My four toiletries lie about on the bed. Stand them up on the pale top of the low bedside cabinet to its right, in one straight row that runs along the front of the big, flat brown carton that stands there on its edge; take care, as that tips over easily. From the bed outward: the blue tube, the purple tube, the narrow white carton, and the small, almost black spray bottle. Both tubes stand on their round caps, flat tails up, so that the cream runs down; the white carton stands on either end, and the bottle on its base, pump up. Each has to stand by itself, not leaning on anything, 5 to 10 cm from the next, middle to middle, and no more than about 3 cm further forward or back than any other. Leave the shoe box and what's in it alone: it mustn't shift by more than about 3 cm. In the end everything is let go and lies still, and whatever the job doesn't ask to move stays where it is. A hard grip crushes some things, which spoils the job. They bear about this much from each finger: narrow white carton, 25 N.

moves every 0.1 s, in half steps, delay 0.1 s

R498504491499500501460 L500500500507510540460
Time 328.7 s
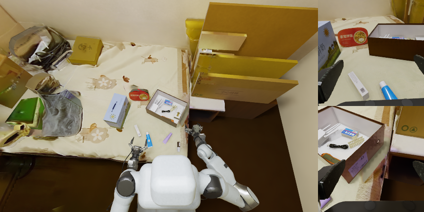C566 R563799345488556582599500514101e627764208 L459798314516525595599500483101e431744159

R495510483496502501460 L500500500514522580460
R491516473493502501460e524472508 L500500500515526593460e461490511
R487520466491502502475e532464511 L499502499515526593478e459490511
R486520461491500502487 L503498500515526593490
R485522460490500504494 L503498500515526593500
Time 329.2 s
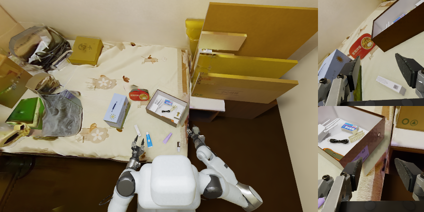C566 R562802340489559580599502512052e630760209 L459798314517526595568567470053e425743161

R486522461490502504500e515478502 L503496500516526591500
R487522463491502502500e518476508 L501498499516526591500
R485520463491500502500 L498506504503520557500
R486522461490502504500 L498512510490514525500
R487522463490502504500 L492514518485514522500
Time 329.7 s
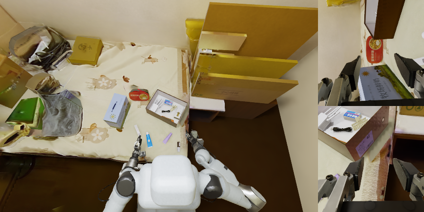C566 R559807331489565575599505510048e633756208 L458801314518531593503595468052e415741165

R485522463490502504500e508486503 L489516524482518525500
R486522464491502502500e511486506 L488516525481520526500
R484522465491502502500 L488516525482520528500
R484524465491502502500 L489516526482520528500
R483526464490502504500 L489516526481518526500
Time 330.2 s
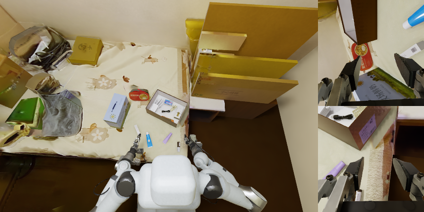C566 R556813322489570570599508508048e633755207 L455808318523552582476585453052e401742177

R484526465490502504500e500500500 L489516526481518526500
R483526467491502502500e500502503 L493518525481520526500
R483526470491502502500 L492520524482520528500
R481528471491502502500 L491524522479520527500
R483530472491502502500 L494526520479520527500
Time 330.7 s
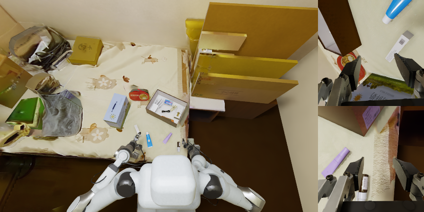C566 R552819314488575565599511505048e632756206 L452815322520573566449565443052e386745198

R484530471491502502500 L491524522481520526500
R486530473491502502500 L492528518479520525500
R484530471490502504500e494510503 L491528519479520527500
R484532471490502504500e494510503 L494530520479520527500
R486530473491502502500 L498530518481518526500
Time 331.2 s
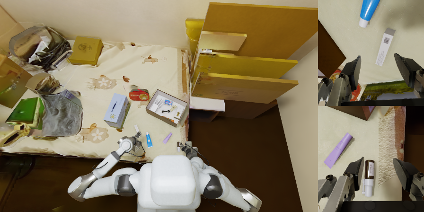C566 R548826308487580559599515502048e629759204 L449823324510588546426538444052e380750224

R486530473490504501500 L498530518479518525500
R484528474491504502500 L499528517481518523500e522536589
R487518482e498506504 L499516517489510515500e504504564
R491516484496500501500e501502507 L498516510490510512500
R492518483494500500500 L496520504487510515500
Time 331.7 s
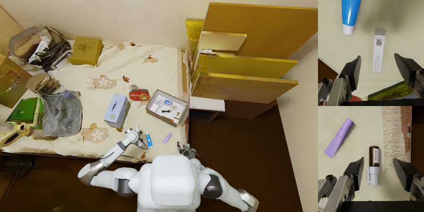C566 R545832302487583554599517499048e626762203 L448829326497595531414514451052e385760242

R492518483 L497520508488510514500
R493514487 L500512508493508510500e498484551
R495510491 L498512507495504507500e488470543
R495510491 L494512508497502506500
R495508491 L496514504497502503500
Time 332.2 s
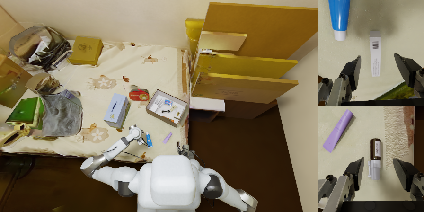C566 R543835299487584553599516499048e626762203 L447833327490597524410502456052e386759252

R495510491 L497514506497502503500e493482522
R495508491 L498514504e490476528
R496506493 L494506505
R497502497 L496502501
hold
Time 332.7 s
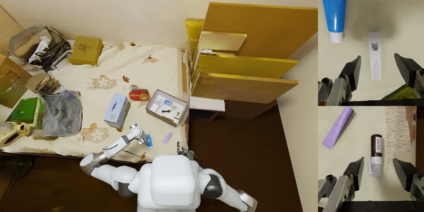C566 R543836298487584553599516499048e625763202 L447836328489597523410500457052e385757256

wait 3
R495520513499500501500
R493538525
R496546531497498500495
R496546528497498500495
R498536524500500500493
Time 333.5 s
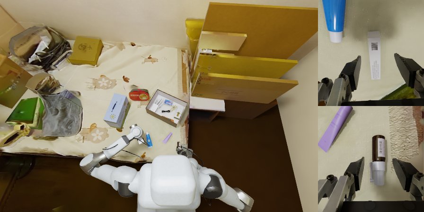C566 R541843302486584552598517499046e622767204 L447836328489597523410500457052e385756256

R496532517499500499495
R498522513499500499495
R498514510e502506517
R500506503500500500484e507500513
R503502503501500499484
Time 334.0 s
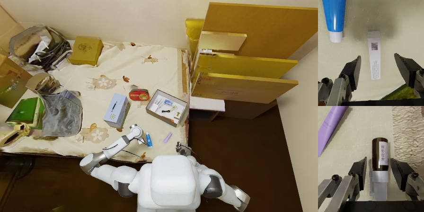C566 R540849306486585551598517499037e620771207 L447836328489597523410500456052e385756256

R503502500501500499484
R503502500500500500484
R503500500500500500484
R503500500500500500492
R503500500500500500492
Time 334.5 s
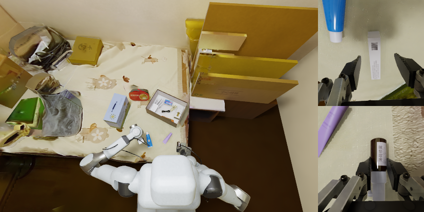C566 R540849306486585552598517499025e621771208 L447836328489597523410500456052e385756256

R504476502500498500492
R507452505
R512428516512492492490
R518420522522484485490
R523426522525480483490
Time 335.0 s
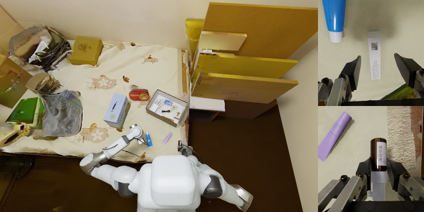C566 R543840308487583555599513504025e625767209 L447836328489597523410500456052e385756256

R527432527523478484490
R531436531523480484490e558430533
R538436536526480484490
R535438535525480485490
R538440536523480484490
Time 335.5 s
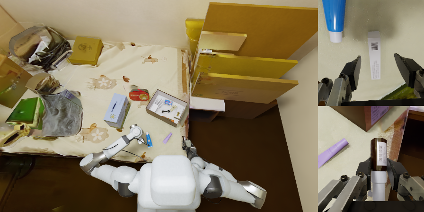C566 R551823316488571570597495522025e637751216 L447836328489597523410500456052e385756256

R531446531520484487490
R526458525516486488490
R511476512507492493490
R501490504
R497496500
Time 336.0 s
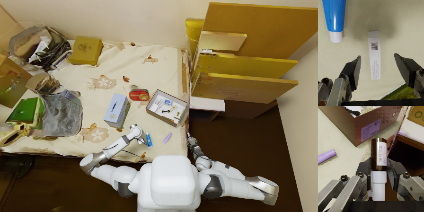C566 R558814322487563577593482531025e645736222 L447836328489597523410500456052e385756256

hold
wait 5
R500500503503500500490e500500500
R502498509504498499490e499502499
R509498519507498496490e499504499
R513492532513498493490e497510500
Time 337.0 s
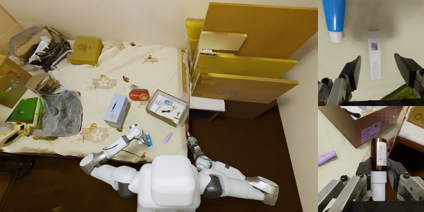C566 R558813323486561578593481531025e645736222 L447836328489597523410500456052e385756256

R514490542516496491490e496514501
R515488549519494488490e496516501
R519486556523494487490e494516503
R523484560525492485490e494518503
R523484563525490483490e494520503
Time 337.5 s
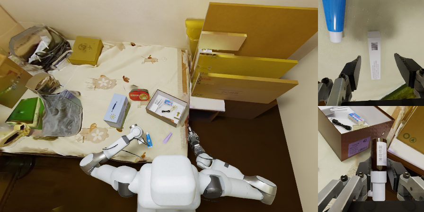C566 R562809334487548587589467531025e644740223 L447836328489597523410500456052e385756256

R526478569529490479490e491524505
R524478570529490476490e491528508
R521482567528488474490e490528509
R520482566530486470490e490528509
R520486566530486467490e490530512
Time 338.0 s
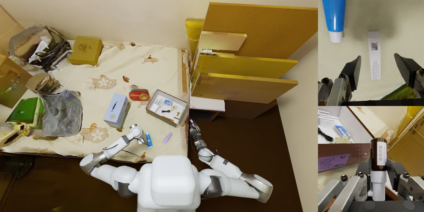C566 R566802351485527595576441529025e642745224 L447836328489597523410500456052e385756256

R519492564527484464490e488530516
R517498563524484461490e488530516
R519504562524484459490e485532519
R519510562523484457490e485532522
R522524559520486454490e485532525
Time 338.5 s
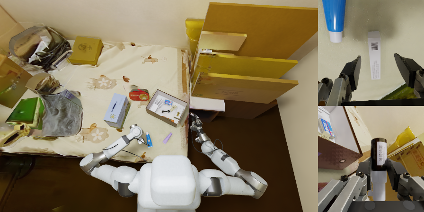C566 R569800366476510597547414521025e639753228 L447836328489597523410500456052e385756256

R523532558516486453490e485532528
R525542556513486450490e483530529
R532548558511488447490e483528532
R537558558508490447490e483528535
R543564558505490446490e482526536
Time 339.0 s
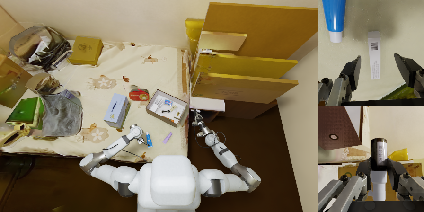C566 R574809379468510594501401511025e635760235 L447836328489597523410500456052e385756256

R552570556502492446490e480526537
R561570555501494445490e481522539
R566572554498496445490e480520540
R574572554497498446490e480518540
R581570550495500447490e480516543
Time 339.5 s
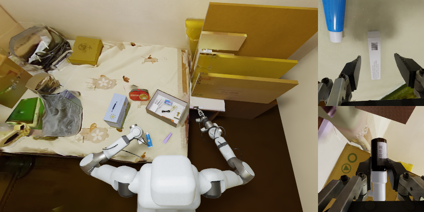C566 R587826392470525592453412508025e630765244 L447836328489597523410500456052e385756256

R589568546492500447490e481514542
R590562542491502449490e480512540
R593554539491504451490e480510540
R592546535491504454490e480508540
R594542531491504454490e481506539
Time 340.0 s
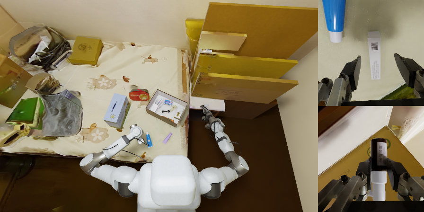C566 R609842403486542590419443513025e626769254 L447836328489597523410500456052e385756256

R592534526490504457490e481504539
R588530522490504460490e483502538
R583522519490504463490e483502535
R577518516490504466490e486500532
R570510514491504470490e486500529
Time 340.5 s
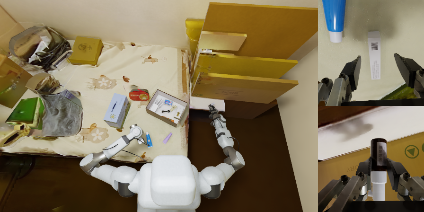C566 R631849408505551586404478519025e622769263 L447836328489597523410500456052e385756256

R563506512491504473490e488498525
R553504508494504476490e488500522
R545502507495504480490e491498519
R534504504496504484490e492498515
R522500504498502489490e494498511
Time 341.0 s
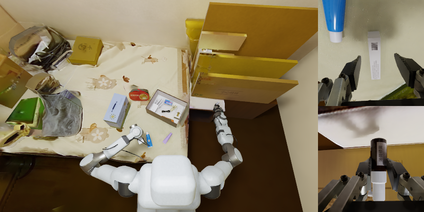C566 R645851411519553583403499523025e619769268 L447836328489597523410500456052e385756256

R513500502497500494490e495500507
R507502502e498500504
hold
hold
R496502501
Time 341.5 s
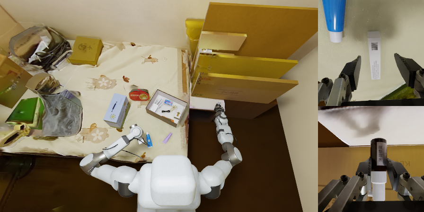C566 R648851411522553582403503524025e619769269 L447836328489597523410500456052e385756256

R496500501
hold
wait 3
R499510501501500499506 L498522507
R500522500 L496542517500502500500
R500528497 L495554515
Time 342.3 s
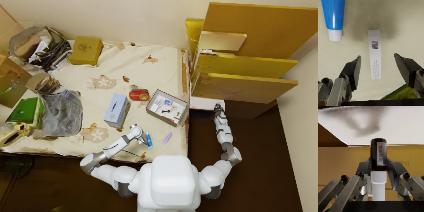C566 R647851411521553582403503523025e618769270 L446838330489597523410500457052e385757256

R504524496 L495554513e505500517
R504516499 L495546507e501494518
R501514499 L493534507
R503508500 L494522505499500501495
R503506500 L498516504499500501495
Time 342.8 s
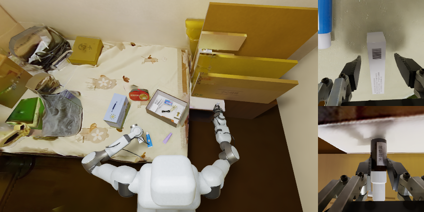C566 R647856411522553582403503523026e615771272 L445849332489597523410500457051e386757258

R503502500500500500522 L503508503500500500492
R501502499500500500522 L503504500500502500492e498492507
R501502499499500499517 L503502500500502500492e495492507
R501502499499500499505 L500500500500500500492
L500500500500500500492
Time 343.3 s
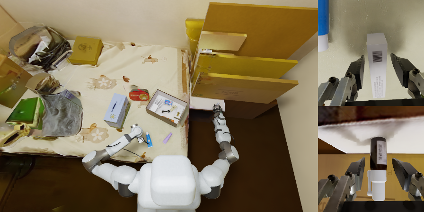C566 R647856411522553582403504523046e615771272 L445850333489597522409499458040e387757260

L500500500500500500492
L500500500500500500492
L500500500500500500492
L500500500500500500492
L500500500500500500492
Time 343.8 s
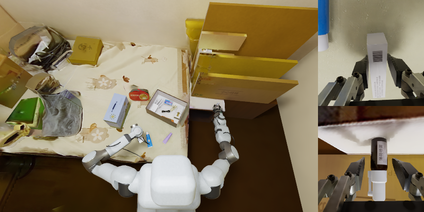C566 R647857411522553582403504523046e615771272 L445850333489597522410500457027e387757260

L500500500500500500492
L500500500500500500492
L500500500500500500495
L500500500500500500495
R495484477 L500482500500500500506
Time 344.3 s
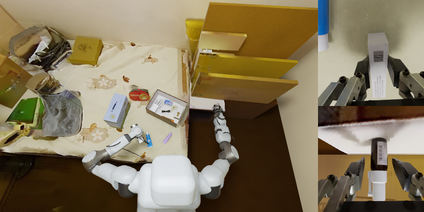C566 R647857411522553582403504523046e616770271 L445850333489597522409500457024e386757259

R489470456 L500464500
R476452432503494506500 L511442506510512499500
R458440425502486511500 L519430509520524498500
R445430431502482514510 L549430509523532498500e479466495
R431422446504478516510 L573434509523532501500e494484508
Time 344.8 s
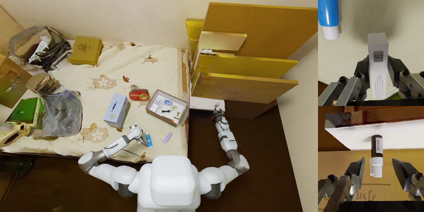C566 R643847397516554583402500519047e628766254 L447839334492595531406503467024e383752258

R420422457502476517507 L594436511523534498500
R427422456502476517500 L600438511523534498500
R424420459504478516500 L601440513523534498500
R427424456504478516500 L602440510523534498500
R421424456503476519500 L600438511523532498500
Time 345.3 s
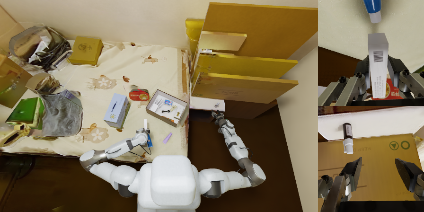C566 R626829385493553584401485501055e640751240 L468824338503586551400506496024e385753262

R428422455502478517500 L602438510523532498500
R427422456502478517500 L601438513523532498500
R425422457502478517500 L600440511523534498500
R428426455502478514500 L599440512523534498500
R428426455502478514500 L597440511521532499500
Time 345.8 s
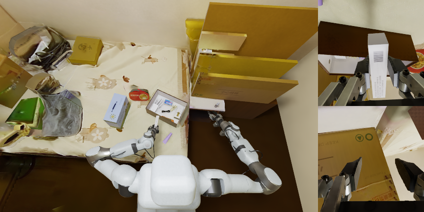C566 R609810374469549582406470482055e647730234 L491809342520574564403504525024e391757270

R427428453502476517500 L597438511521532499500
R427428453502476517500 L599436512523532498500
R430430453501478516500 L594438514523532498500
R427432450501478516500 L594440514524532500500
R427432450501478516500 L593440515524530500500
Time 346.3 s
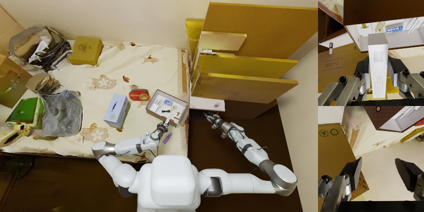C566 R592790364447540575417458464055e649705236 L515794346539561569414497552024e398758280

R428430452501478516500 L594440514521532499500e528464566
R431426455501478516500 L593440515523532501500e527452570
R431424455502478517500 L590436521525530501500
R431424455502480517500 L593442515524530500500
R431426455501480516500 L591442516524530500500
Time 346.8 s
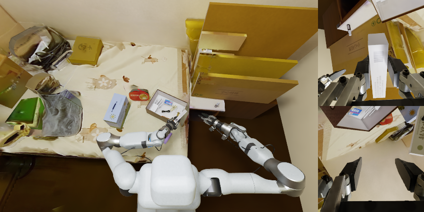C566 R574772352429530563432447449055e646689237 L539779349559546566432485572024e405751294

R442440461501482513500 L573454514520526501500e528444553
R454452471502486511500 L556462514514518501500e522442548
R477476483501492507500 L528480510510510502500
R492490494 L511492503
hold
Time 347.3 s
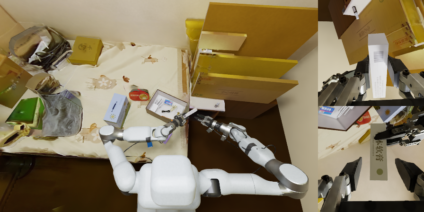C566 R564761345420523555443442441055e645685236 L553770352570538561445475579024e411742303

hold
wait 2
R482502513
R466504528500502500500
R458506531
R455506528 Le502478511
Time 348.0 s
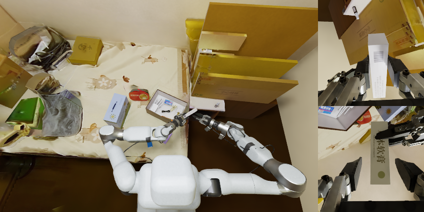C566 R560762348420524555443442442055e647692236 L553770352570538561445475580024e411742303

R464506523500500503495 Le501472513
R472500520501500504495
R484500515501500501492
R491498511503502500492
R497498506501502499492
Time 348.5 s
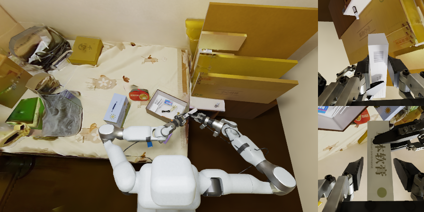C566 R553764353420523555444441442049e649712235 L553770352570538560445474580024e411739305

R497498503500500500492 Le502482509
R499498501500500500492 Le502484509
R500500503501500501492
R501500501501500499492
R501500501500500500492
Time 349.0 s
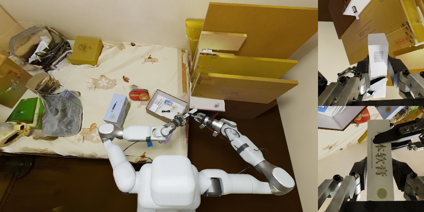C566 R552764353420522555444441442036e649714235 L553770352570538561445474579024e411737305

R501500501500500500492
R500500500500500500492
R500500500500500500495
R500500500500500500495
R500500500500500500506 L501498499500500500523
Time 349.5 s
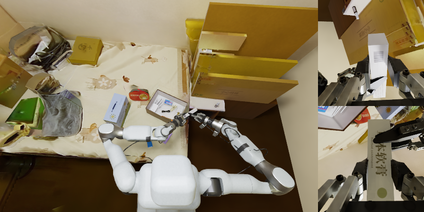C566 R552764353420523555444442442033e649714235 L553770352570538561445475579024e411737305

L501500499500500500523
L501500499500500500518
L501500499500500500506
hold
hold
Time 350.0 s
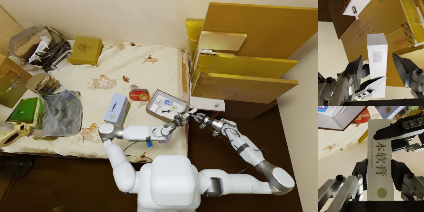C566 R552764353420523555444442442033e649715235 L553770352570538561445474579046e410737305

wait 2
R514506512 L486494488
R526514522 L473488476
R541524536501506499500 L466496472494498503500
R546532542500510494500 L466506472491496505500
R533528527499506496500 L478502482496498504500
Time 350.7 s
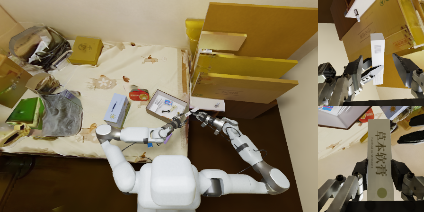C566 R558767358421524557442442443033e649723234 L548770348568541560444476579046e407736303

R533530527499510493500 L484516488491496505500e497480506
R540542531498514489500 L482530492486492508500e507476513
R529534522498512491500 L489520494493494507500
R529534522498512491500 L490522493491496508500
R537542528498514489500 L486534488485494511500
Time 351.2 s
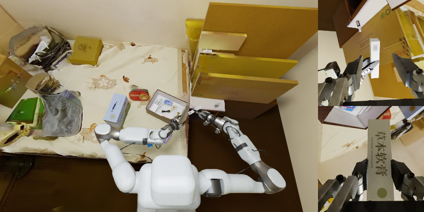C566 R567776365429530564432446450033e648729234 L544775345563550560442479579046e407733304

R527534521498510491500 L490520495490496507500e509476513
R529534522498510491500 L490522495490496507500e508470514
R537542531498514489500 L482532495487492509500
R529534522498512491500 L487526495491494508500
R529532522498510491500 L489526494490494507500e512478513
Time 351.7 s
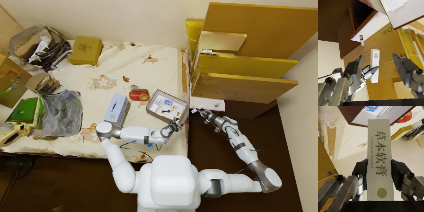C566 R575785372440538570422452459033e646734235 L540782342556561556439484578046e409730307

R538540530498514489500 L486534491487494509500e515472516
R529534522499512493500 L487524498491496508500
R527534521498510491500 L487526498491494508500
R538542530498514489500 L483536494485492511500
R529534522498512491500 L490528495490494507500e514476512
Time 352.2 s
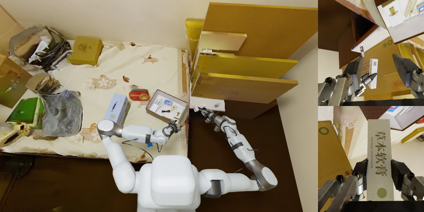C566 R583794378451543576415459468033e645740237 L537790339548571552436488576046e412727309

R527534524498512491500 L489526500490494507500e512472513
R537540531498514489500 L483536494485494511500
R527534521498510491500 L487526498491494508500
R529534522498510491500 L487528498491494508500
R538540530498514489500 L483538491485492511500e516484512
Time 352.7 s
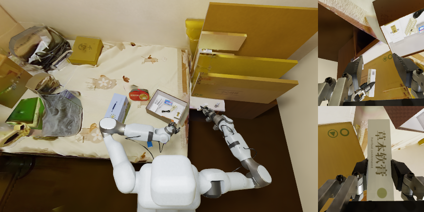C566 R591803384463548579409465479033e642747240 L534797337541579546433491574046e416724312

R529536522498510491500 L487530495490494507500e515476511
R529534522498510491500 L487528501491494508500
R540542531498516489500 L483540494485494511500
R526536522498512491500 L487530498490496507500
R526534522498510491500 L486530497490494507500
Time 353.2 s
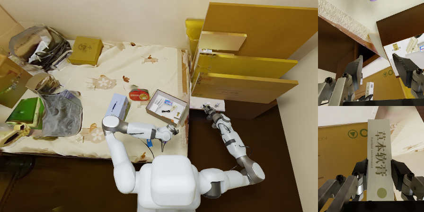C566 R600812391477552582404474490033e638754244 L531806334532586538430494571046e420721314

R540540531498514489500 L483540491485492511500e519490509
R529536522498510491500 L487532495490494507500e518484511
R529536522498510491500 L487530501491494508500
R541540530498516489500 L482540495487492509500
R529534522498512491500 L487532498491494508500
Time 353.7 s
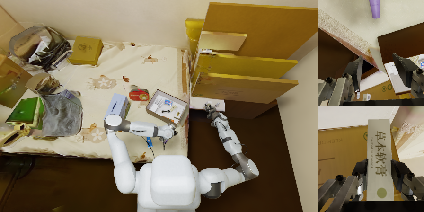C566 R609821398491555583402482501033e634760249 L528814332525592530427497568046e423720316

R527534524498510491500 L485534495488494508500
R543538531499514487500 L483542491485492511500e522496509
R529534522498512491500 L486534497490494507500e519490509
R529536522498512491500 L487534498490494507500
R538538530498514489500 L483540496487492509500
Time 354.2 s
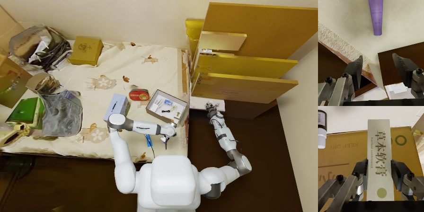C566 R617829404504557582401490512033e628765256 L524823329517596521424499565046e427721318

R529536522498510491500 L486534497490494509500
R526530519499510493500 L487530498491494508500
R530526521499510493500 L489528497490494507500
R522528518499508493500 L489530497491496505500
R522520515499508493500 L490524498494496505500e515494505
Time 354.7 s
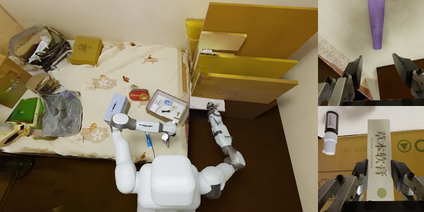C566 R624837409516557580402497521033e622769263 L521830327509599513421500561046e431723319

R514514509499506496500 L494516497496498504500e514488506
R509510510 L494510503
R511510509 L494510503
R511510509 L494512500
R508510509499500499500 L494512500499498501500
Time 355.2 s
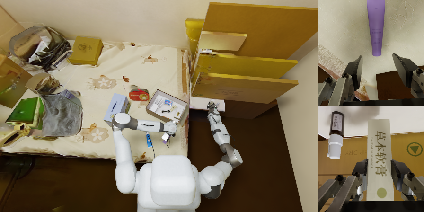C566 R627841412520557580403500524033e619770266 L520834326507599510420499560046e433722319

R508510509 L494512500
R505510509 L494512500
R504508504 L497508500e504490502
R503502503 L499504501e506488503
L498500504
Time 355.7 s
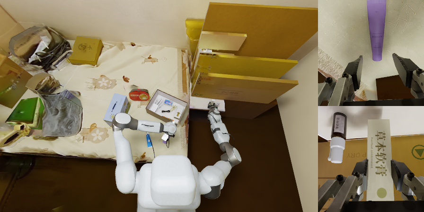C566 R629843413521558579403501525033e618770268 L519836326506599509420500560046e434723319

hold
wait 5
R500512500501502499504 L503522506499502499500
R500524500 L507546510499504499500
R497532497 L502558509499504501500
R502528496 L504556504499506501500
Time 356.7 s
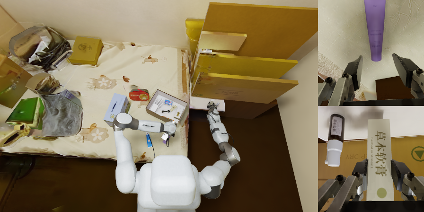C566 R629845414521557580403501525033e616771269 L520842328508599510421500561046e435725319

R501520499 L501546504
R501514499 L499538501
R503508500 L500526500
R503506500 L501518499
R500502500500500500522 L501508499500500500494
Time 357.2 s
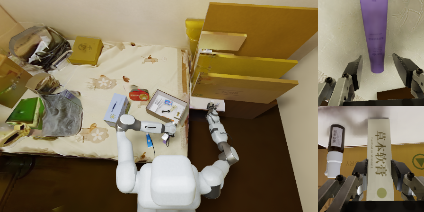C566 R629849413521557579403501525033e615772270 L521851329507599509422500563046e438730319

R500502500500500500522 L500504497500500500494
R500500500500500500518 L500502497500500500488
R500500500500500500506 L500502497500500500488
L500502497500500500488
L499500499500500500488
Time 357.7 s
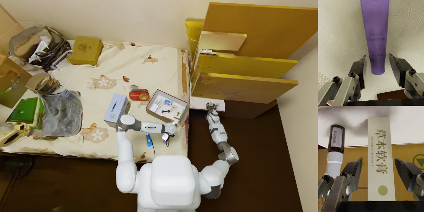C566 R629849414521557579403501525054e615772270 L521851329507599509422500563033e438731319

L500500500500500500488
L500500500500500500488e506494503
L500500500500500500488
L500500500500500500488
L500500500500500500489
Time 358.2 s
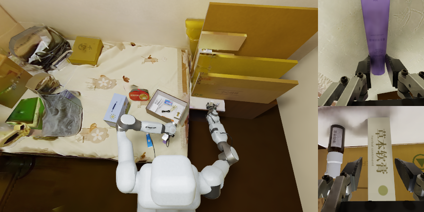C566 R629849414521557579403501525054e615772270 L521851329507599509422500563021e438730319

L500500500500500500489
L500500500500500500494
L500500500500500500494
R494484479 L500482500500500500494
R488470454 L500464500500500500504
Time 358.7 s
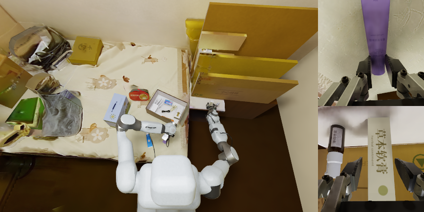C566 R629849413522557579403501525054e616772268 L521851329507599509422500563020e438730319

R477452434504492499500 L503444503492490494500
R466440425509482498500 L504434504482480487500
R452436427513474496500 L508430514479474484500
R438436435516468494500 L512434519479472484500
R426438440517466492500 L516438520479472484500
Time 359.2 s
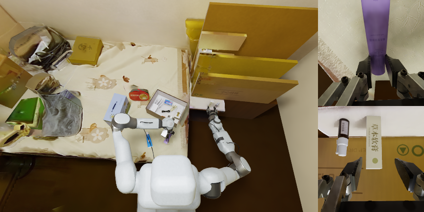C566 R622836397513551585401503513054e629766250 L522838328515599497415514550020e431723319

R427440439517468495500 L513440523479472484500
R426440440517468495500 L513438523479472484500e475470493
R429440440516466494500 L513438523479472484500e475472493
R429440440516466494500 L510440526479474484500
R433438442517468492500 L510442523478474482500
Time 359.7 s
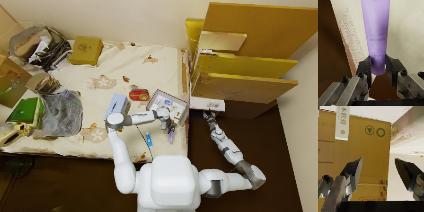C566 R605820383489536593402509485054e640751237 L526823330531593483409535523020e424718317

R430442442516468494500 L512442525479472484500
R430442442516468494500 L513440523478472485500
R432440441517468492500 L512440522478472485500
R432442441516466494500 L510442523479472484500
R432444441516466494500 L510442523479472484500
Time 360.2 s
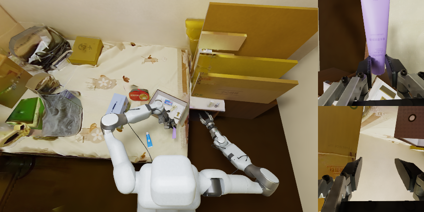C566 R588804369464523591410519460054e646734232 L530808333550583473413549492020e418716314

R434444441516468494500 L512442522478472485500
R430444439516468494500 L512442522478472485500e470520482
R432442441516468494500 L509442522479472484500e468528480
R432442441516468494500 L512442519478472482500
R433444439516468494500 L512442516477474483500
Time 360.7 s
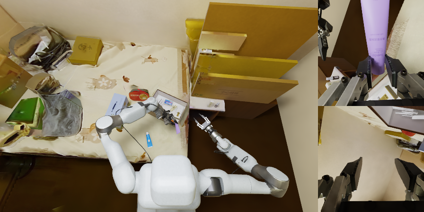C566 R571788355441512580427532440054e649718234 L534793337567569472427556461020e411719310

R433444439516468494500 L512442513477474483500
R433442442516468494500 L511442515478472485500
R433440442517468492500 L512442513478472485500e471524475
R433438442519468494500 L514440512478474482500e473526476
R445448452514474495500 L511450509481480485500
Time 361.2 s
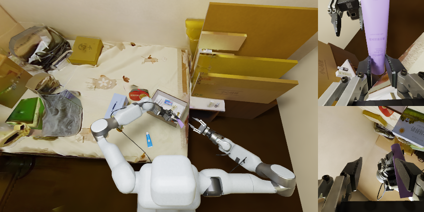C566 R554774340421506561448547428054e649706236 L537779341582553478448554434020e405721305

R455454463513478496500 L508460509485482489500
R478472482507488499500 L505476506493490493500
R493486495 L500492500
hold
hold
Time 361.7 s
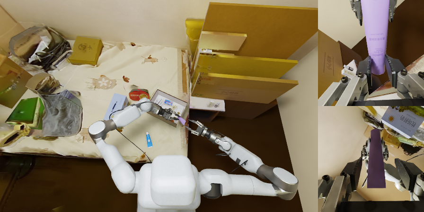C566 R547767334414504551459552426054e649706233 L539773342587546482458551425020e402723303

hold
hold
hold
hold
R483498511500502497500 L500500500500500500490
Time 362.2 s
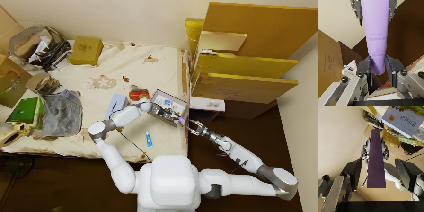C566 R547767334414504551458552426054e649707232 L539772342587545482458551425020e402723303

R464494520499502496500
R450488522500500497496
R451490523
R461494520501500499492
R470496517501500499491
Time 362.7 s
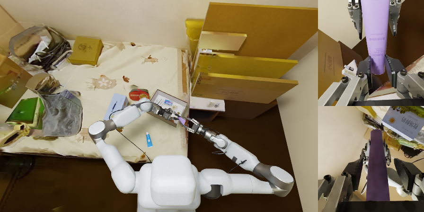C566 R538767339415507552459553426051e649713235 L539772342587545482458551425020e402723303

R480498511500500500487
R484498506500500500490
R493498504500500500484
R496496501503500500484
R500498500501500499484
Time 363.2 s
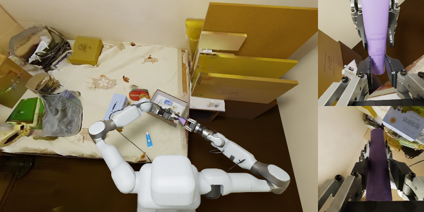C566 R534767341415507552459553426032e649717237 L539772342587545482458551425020e402723303

R499498499500500500484
R499498499500500500492
R499500499500500500492
R499500499500500500492 L499500501500500500528
R501500499 L497498500500500500528
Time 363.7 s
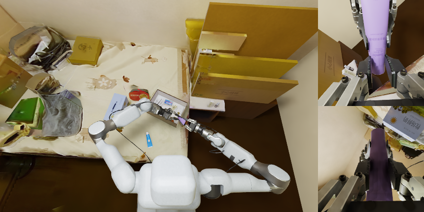C566 R534766341415507553459553426028e649717237 L539772342587545482458551425022e402723302

R514506498 L481488503500500500521
R527510497 L470482506500500500506
R530516497 L470478509
R520512498 L480484505
R514490501 L489470502
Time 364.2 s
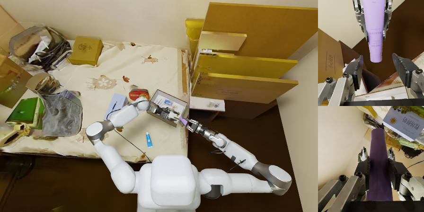C566 R538767340415507552459553426028e649715236 L534769343587545482458551425045e399722301

R513470499 L490456501
R507474499 L494464503
R500488500 L497486503
hold
hold
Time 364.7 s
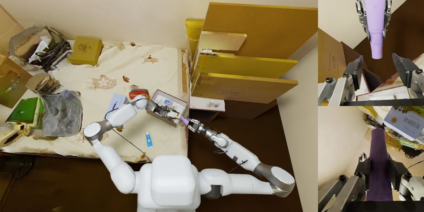C566 R540764340415507553459553426028e649712235 L532763344587545482458551425045e398719300

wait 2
R509502516499504501490e500508503
R533510559498516504490e500526511
R570526617494534508490e498550524
R609540669491550514490e493574537
R643556697488562516490e487590548
R671580709482570519490e478600559
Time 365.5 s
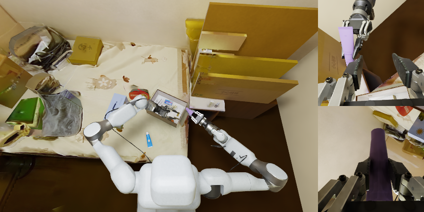C566 R555769365432504573436544437028e648723240 L532763344587545482458551425045e398719300

R687604703475576520490e466606569
R689632682471576521490e453608576
R675656649467574523490e440606580
R653678612461570522490e432596582
R619684576458564522490e425584580
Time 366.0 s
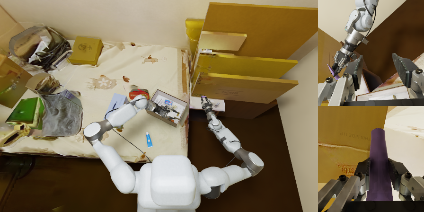C566 R597802409487520597403517484028e637749258 L532763344587545482458551425045e398719300

R583678543458554520490e423572573
R549664518460544518490e425558563
R527636500465536516490e434542553
R512600492474526510490e449528539
R506560492484514504490e469516523
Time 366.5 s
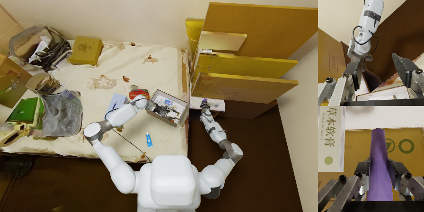C566 R610842416518553583402501521028e620764274 L532763344587545482458551425045e398719300

R507524496493506501490e488506508
R509506498
R507500499
R504500499
R504500499
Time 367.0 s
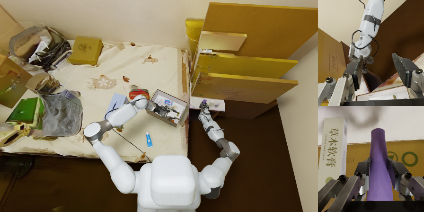C566 R611847415521557580403500525028e617766276 L532763344587545482458551425045e398719300

R504502499
hold
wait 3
L500514494501502504500e501498501
L497550479502504514500e505492506
L489598459506508530500e509482510
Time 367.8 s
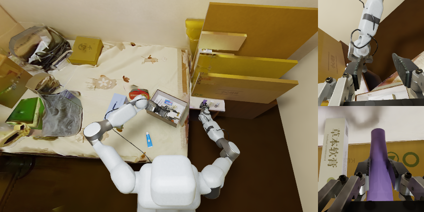C566 R611847415521557579403501526028e617766276 L532766343586548482457550425045e398718300

L476638441511512544500e515472516
L453662432515516554500e520464519
L424674429519520559500e525456521
L394672435524524562500e526450519
L369658444527526562500e528448518
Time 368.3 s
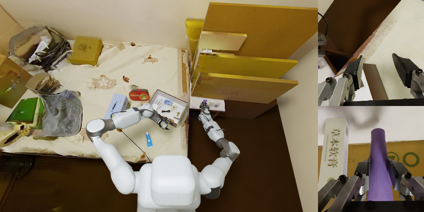C566 R611847415521557579403501526028e617766276 L518804331555582484429535438045e402710304

L356632456529526558500e528446515
L348604468530526554500e526446514
L355576479529528546500e525446510
L372550485525526539500e524452508
L391532491520522531500e520460504
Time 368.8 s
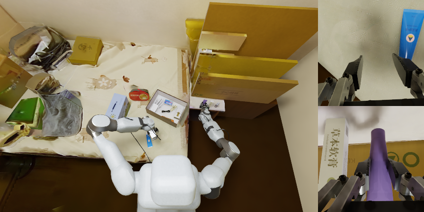C566 R611847415521557579403501526028e617766276 L482832325509600503408509463045e408698307

L421518494515518522500e514468501
L452508495508512512500e508480500
L485502495503506503500e503490500
hold
hold
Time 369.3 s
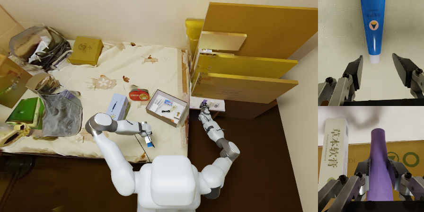C566 R611847415521557579403501526028e616766276 L468836324496599512404499473045e411693308

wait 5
R500510500 L500522506500502500510
R500522500 L500544511500504500510
R497528500 L495556510499502501507
R496530498 L494556508499502501500
R499522499 L495546507
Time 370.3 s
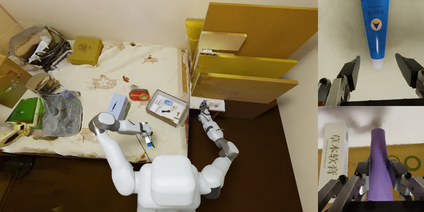C566 R611850416521557580403500526028e615767277 L468843326497599512403500476055e414697310

R499518499 L496536504
R496512498 L497524503
R494510497 L497518503
R496506498500498500523 L499510501500500500492
R494504500500498500523 L499506501500500500492
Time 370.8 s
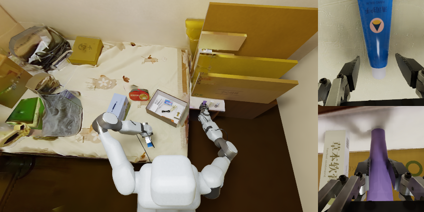C566 R612853416521557579403500526030e614768277 L468850327497599512403500477054e416702312

R496502498500500500519 L499502501500500500484
R496502498500500500506 L499502501501500501484
R496504498 L499502501500500500484
R496502501 L499502499500500500484
L497502500500498500484
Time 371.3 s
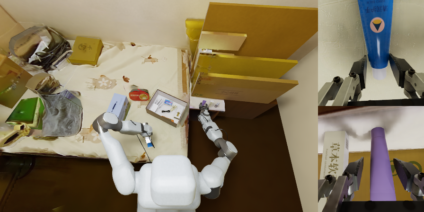C566 R612853415521557580403500526050e614768277 L468850327497599512403500477031e416702312

L497500500500498500484
L499500499500500500484
L499500499500500500485
L500500500500500500492
L500500500500500500492
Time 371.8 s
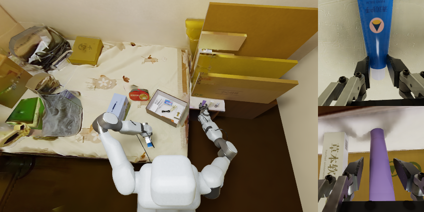C566 R611854415521557580403500526050e614768277 L468850327497599512403500477024e415702312

R494484479 L500484500500500500492
R488470457 L500466500
R477452434504492499500 L508444503492496491490
R465440424508482500500 L515432505484492482490
R454432423513474499510 L539428524484488480490
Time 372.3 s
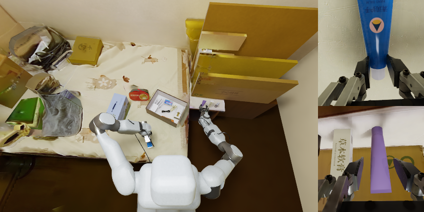C566 R609847406519555581403501522050e622765269 L468843325500600507403502475024e413698310

R442428431517468498510 L558430536482488478490
R430428436518464499507 L575432543482488478490
R435432435516466499500 L574434548484488480490
R437430438517466498500 L580434546484490477490
R436430439517466498500 L579434544482488478490
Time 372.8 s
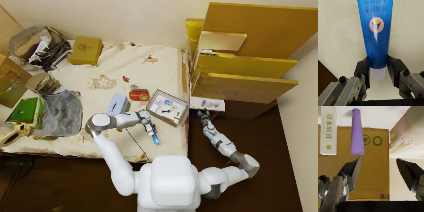C566 R596828391496541591400502495059e637752252 L484827330519597489408514463024e410694307

R439434437517466498500 L578436543482488478490
R439430437517466498500 L580438540482490478490
R440432435517468498500 L578438540481488479490
R440430438517468498500 L580438540481488479490
R439432437516466499500 L579438541482488478490
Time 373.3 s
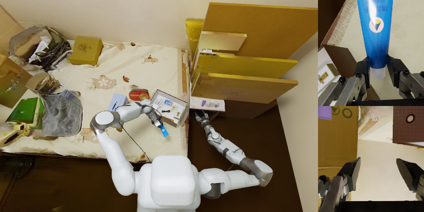C566 R581810376469526592406507466059e645738243 L503811338539588474417522450024e415695311

R442430440517468498500 L579438539481488477490
R444430440516468496500 L579438539481490477490
R440432438516468496500 L579438539482490478490
R444428440517468498500 L579438539482488478490e528544518
R440430438517466498500 L579438536480488478490e526552517
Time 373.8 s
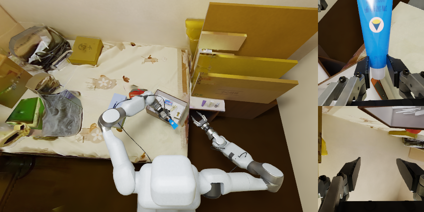C566 R567791361444514582420517442059e648724238 L523796346558573464427527437024e423701316

R446430441517468498500 L584436535478488476490
R444428443518468499500 L583436537481488477490
R454436453516474499500 L568446532485490481490
R463448463513478499500 L554458526486492485490
R480468481507488499500 L531476515492496491490
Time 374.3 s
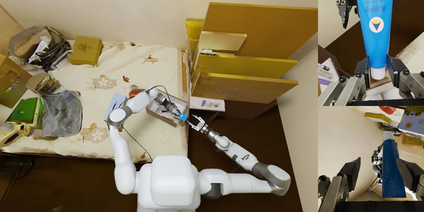C566 R553776347424504565438527426059e649716236 L541781353573555459439527426024e430710319

R494486497 L512490508e501512501
R500496500 L503496503
L501494501
L500496503
L501496501
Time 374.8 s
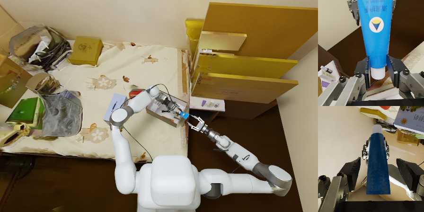C566 R552773345422503562441529425059e649715236 L544779354575552459440527425024e433713320

L501496501
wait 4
R484500512
R468498524500500497500
R456492529
R458492531
R464496525500500500492
R474496522500500500492
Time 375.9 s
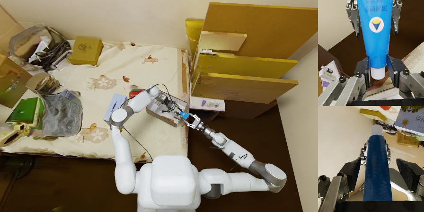C566 R544773351422505562441530425058e649722238 L544779354575552459440527425024e432713320

R482496516501500501486
R488498511501500501490
R497502506500500500484
R500500503500500500484 Le493508498
R500500503500500500484 Le493508498
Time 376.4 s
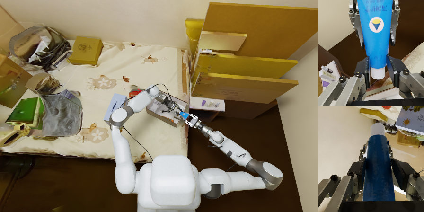C566 R541773354422504562441530425038e648727240 L544779354575552459440527425024e432713320

R499500501500500500484
R500500500500500500484
R500500500500500500484
R500500500500500500492
R500500500500500500492
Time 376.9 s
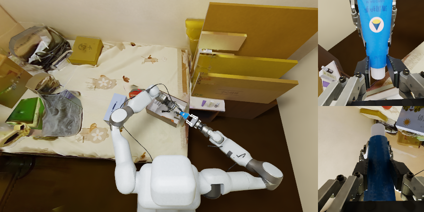C566 R541773354422505563441530425032e648727240 L544779354575552459440527425024e432714320

R500500500500500500492 L500500500500500500528
R501500499 L499500501501500501528
R513506493 L484488506501500501522
R522512488 L474480513500500500507
R523516487 L472476517
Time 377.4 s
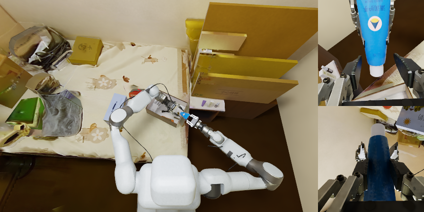C566 R542773353422504563441530425032e648726240 L542778354575552459440527425050e431713319

R515512489 L482486513
R510488493 L488470508
R509468495 L490454507
R503472497 L494462505
R499486499 L499486501
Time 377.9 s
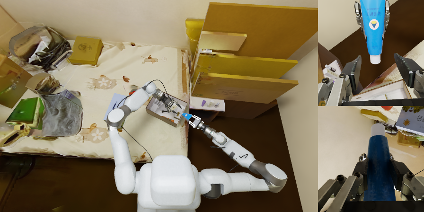C566 R546772352422505563441530425032e649721238 L538770357575551459441527424051e429711319

hold
hold
hold
R508502514499504501490e500506503
R530514556497518503490e497528511
R566530613495534507490e490558525
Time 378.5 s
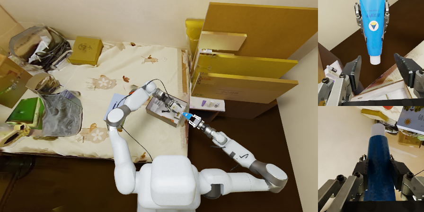C566 R547772354424505565439529426032e648723239 L538769357575552459440527425051e429710319

R598548657491550508490e481582539
R630570685485562511490e471598551
R641590688481568512490e458608563
R648618679474572513490e442612575
R637638654470570514490e429610582
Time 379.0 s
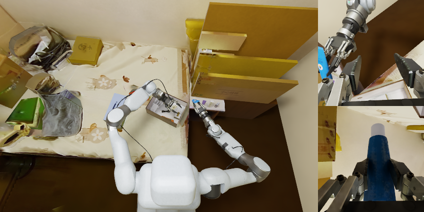C566 R574790394463511592409514462032e641744251 L538770357575552459440527425051e429710319

R614654621464566514490e416600586
R584664586459560511490e407588585
R552658553459552508490e405572580
R522642526461542508490e408556571
R501620507464532506490e418540559
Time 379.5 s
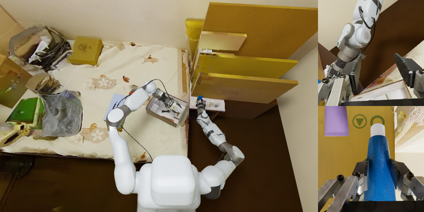C566 R594829417510543590401500511032e621766270 L538770357575552459440527425051e429710319

R493588498473522503490e435528544
R493550498483514502490e459514527
R503520500493506501490e484504512
R507502502
R506500500
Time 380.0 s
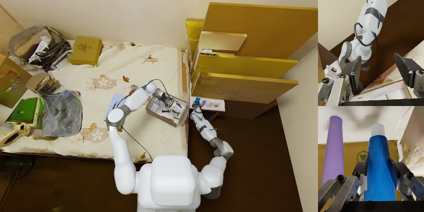C566 R592845417520558579403500525032e608772278 L538770357575552459440527425051e429710319

hold
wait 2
R503512500
R503524500
R499530499
R497526497
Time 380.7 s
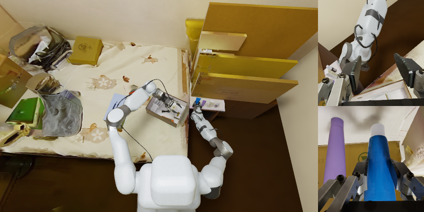C566 R593847417521557579403500525032e608772279 L538770357575552459440527425051e429710319

R499520499
R499516499
R496512498
R496508498
R496506498500500500526
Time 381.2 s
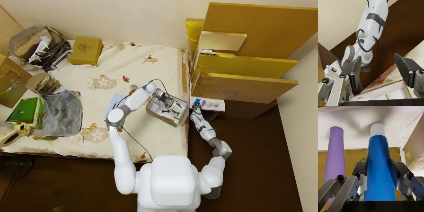C566 R594851417521557579403500525032e606773279 L538770357575552459440527425051e429710319

R496504498500500500526
R496502498500500500521
R497504500499500499506
R497504500
hold
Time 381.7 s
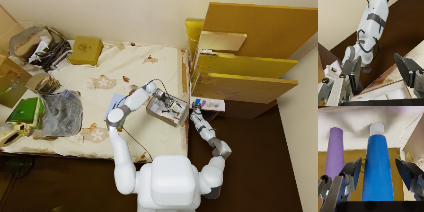C566 R593851417521557579403501525056e606773279 L538770357575552459440527425051e429710319

hold
R495484480
R489470459
R477452434
R469442419
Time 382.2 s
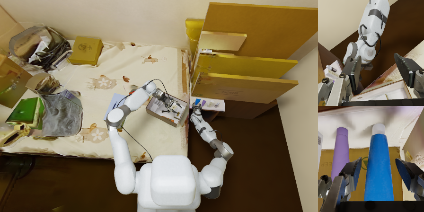C566 R593847412523558579404502526056e610773275 L538770357575552459440527425051e429710319

R466440422
R466444428
R478466458
R486488485
hold
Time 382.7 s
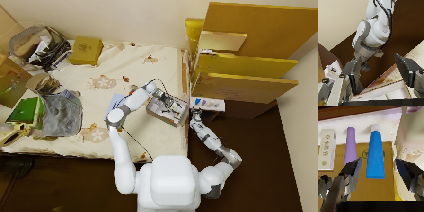C566 R588836397521557579403501525056e619771264 L538770357575552459440527425051e429710319

hold
hold
hold
hold
hold
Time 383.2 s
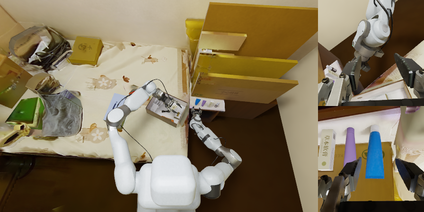C566 R587836396521558579403501525056e619771264 L538770357575552459440527425051e429710319

hold
hold
hold
hold
hold
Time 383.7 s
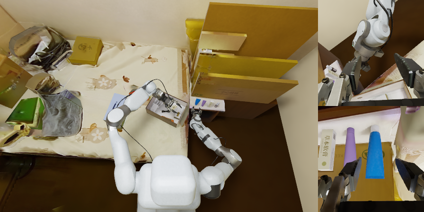C566 R587836396521558579403501525056e619771264 L538770357575552459440527425051e429710319

hold
hold
hold
hold
hold
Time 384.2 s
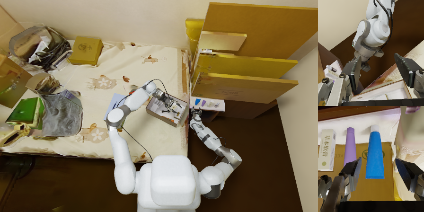C566 R587836396521558579403501525056e619771264 L538770357575552459440527425051e429710319

done
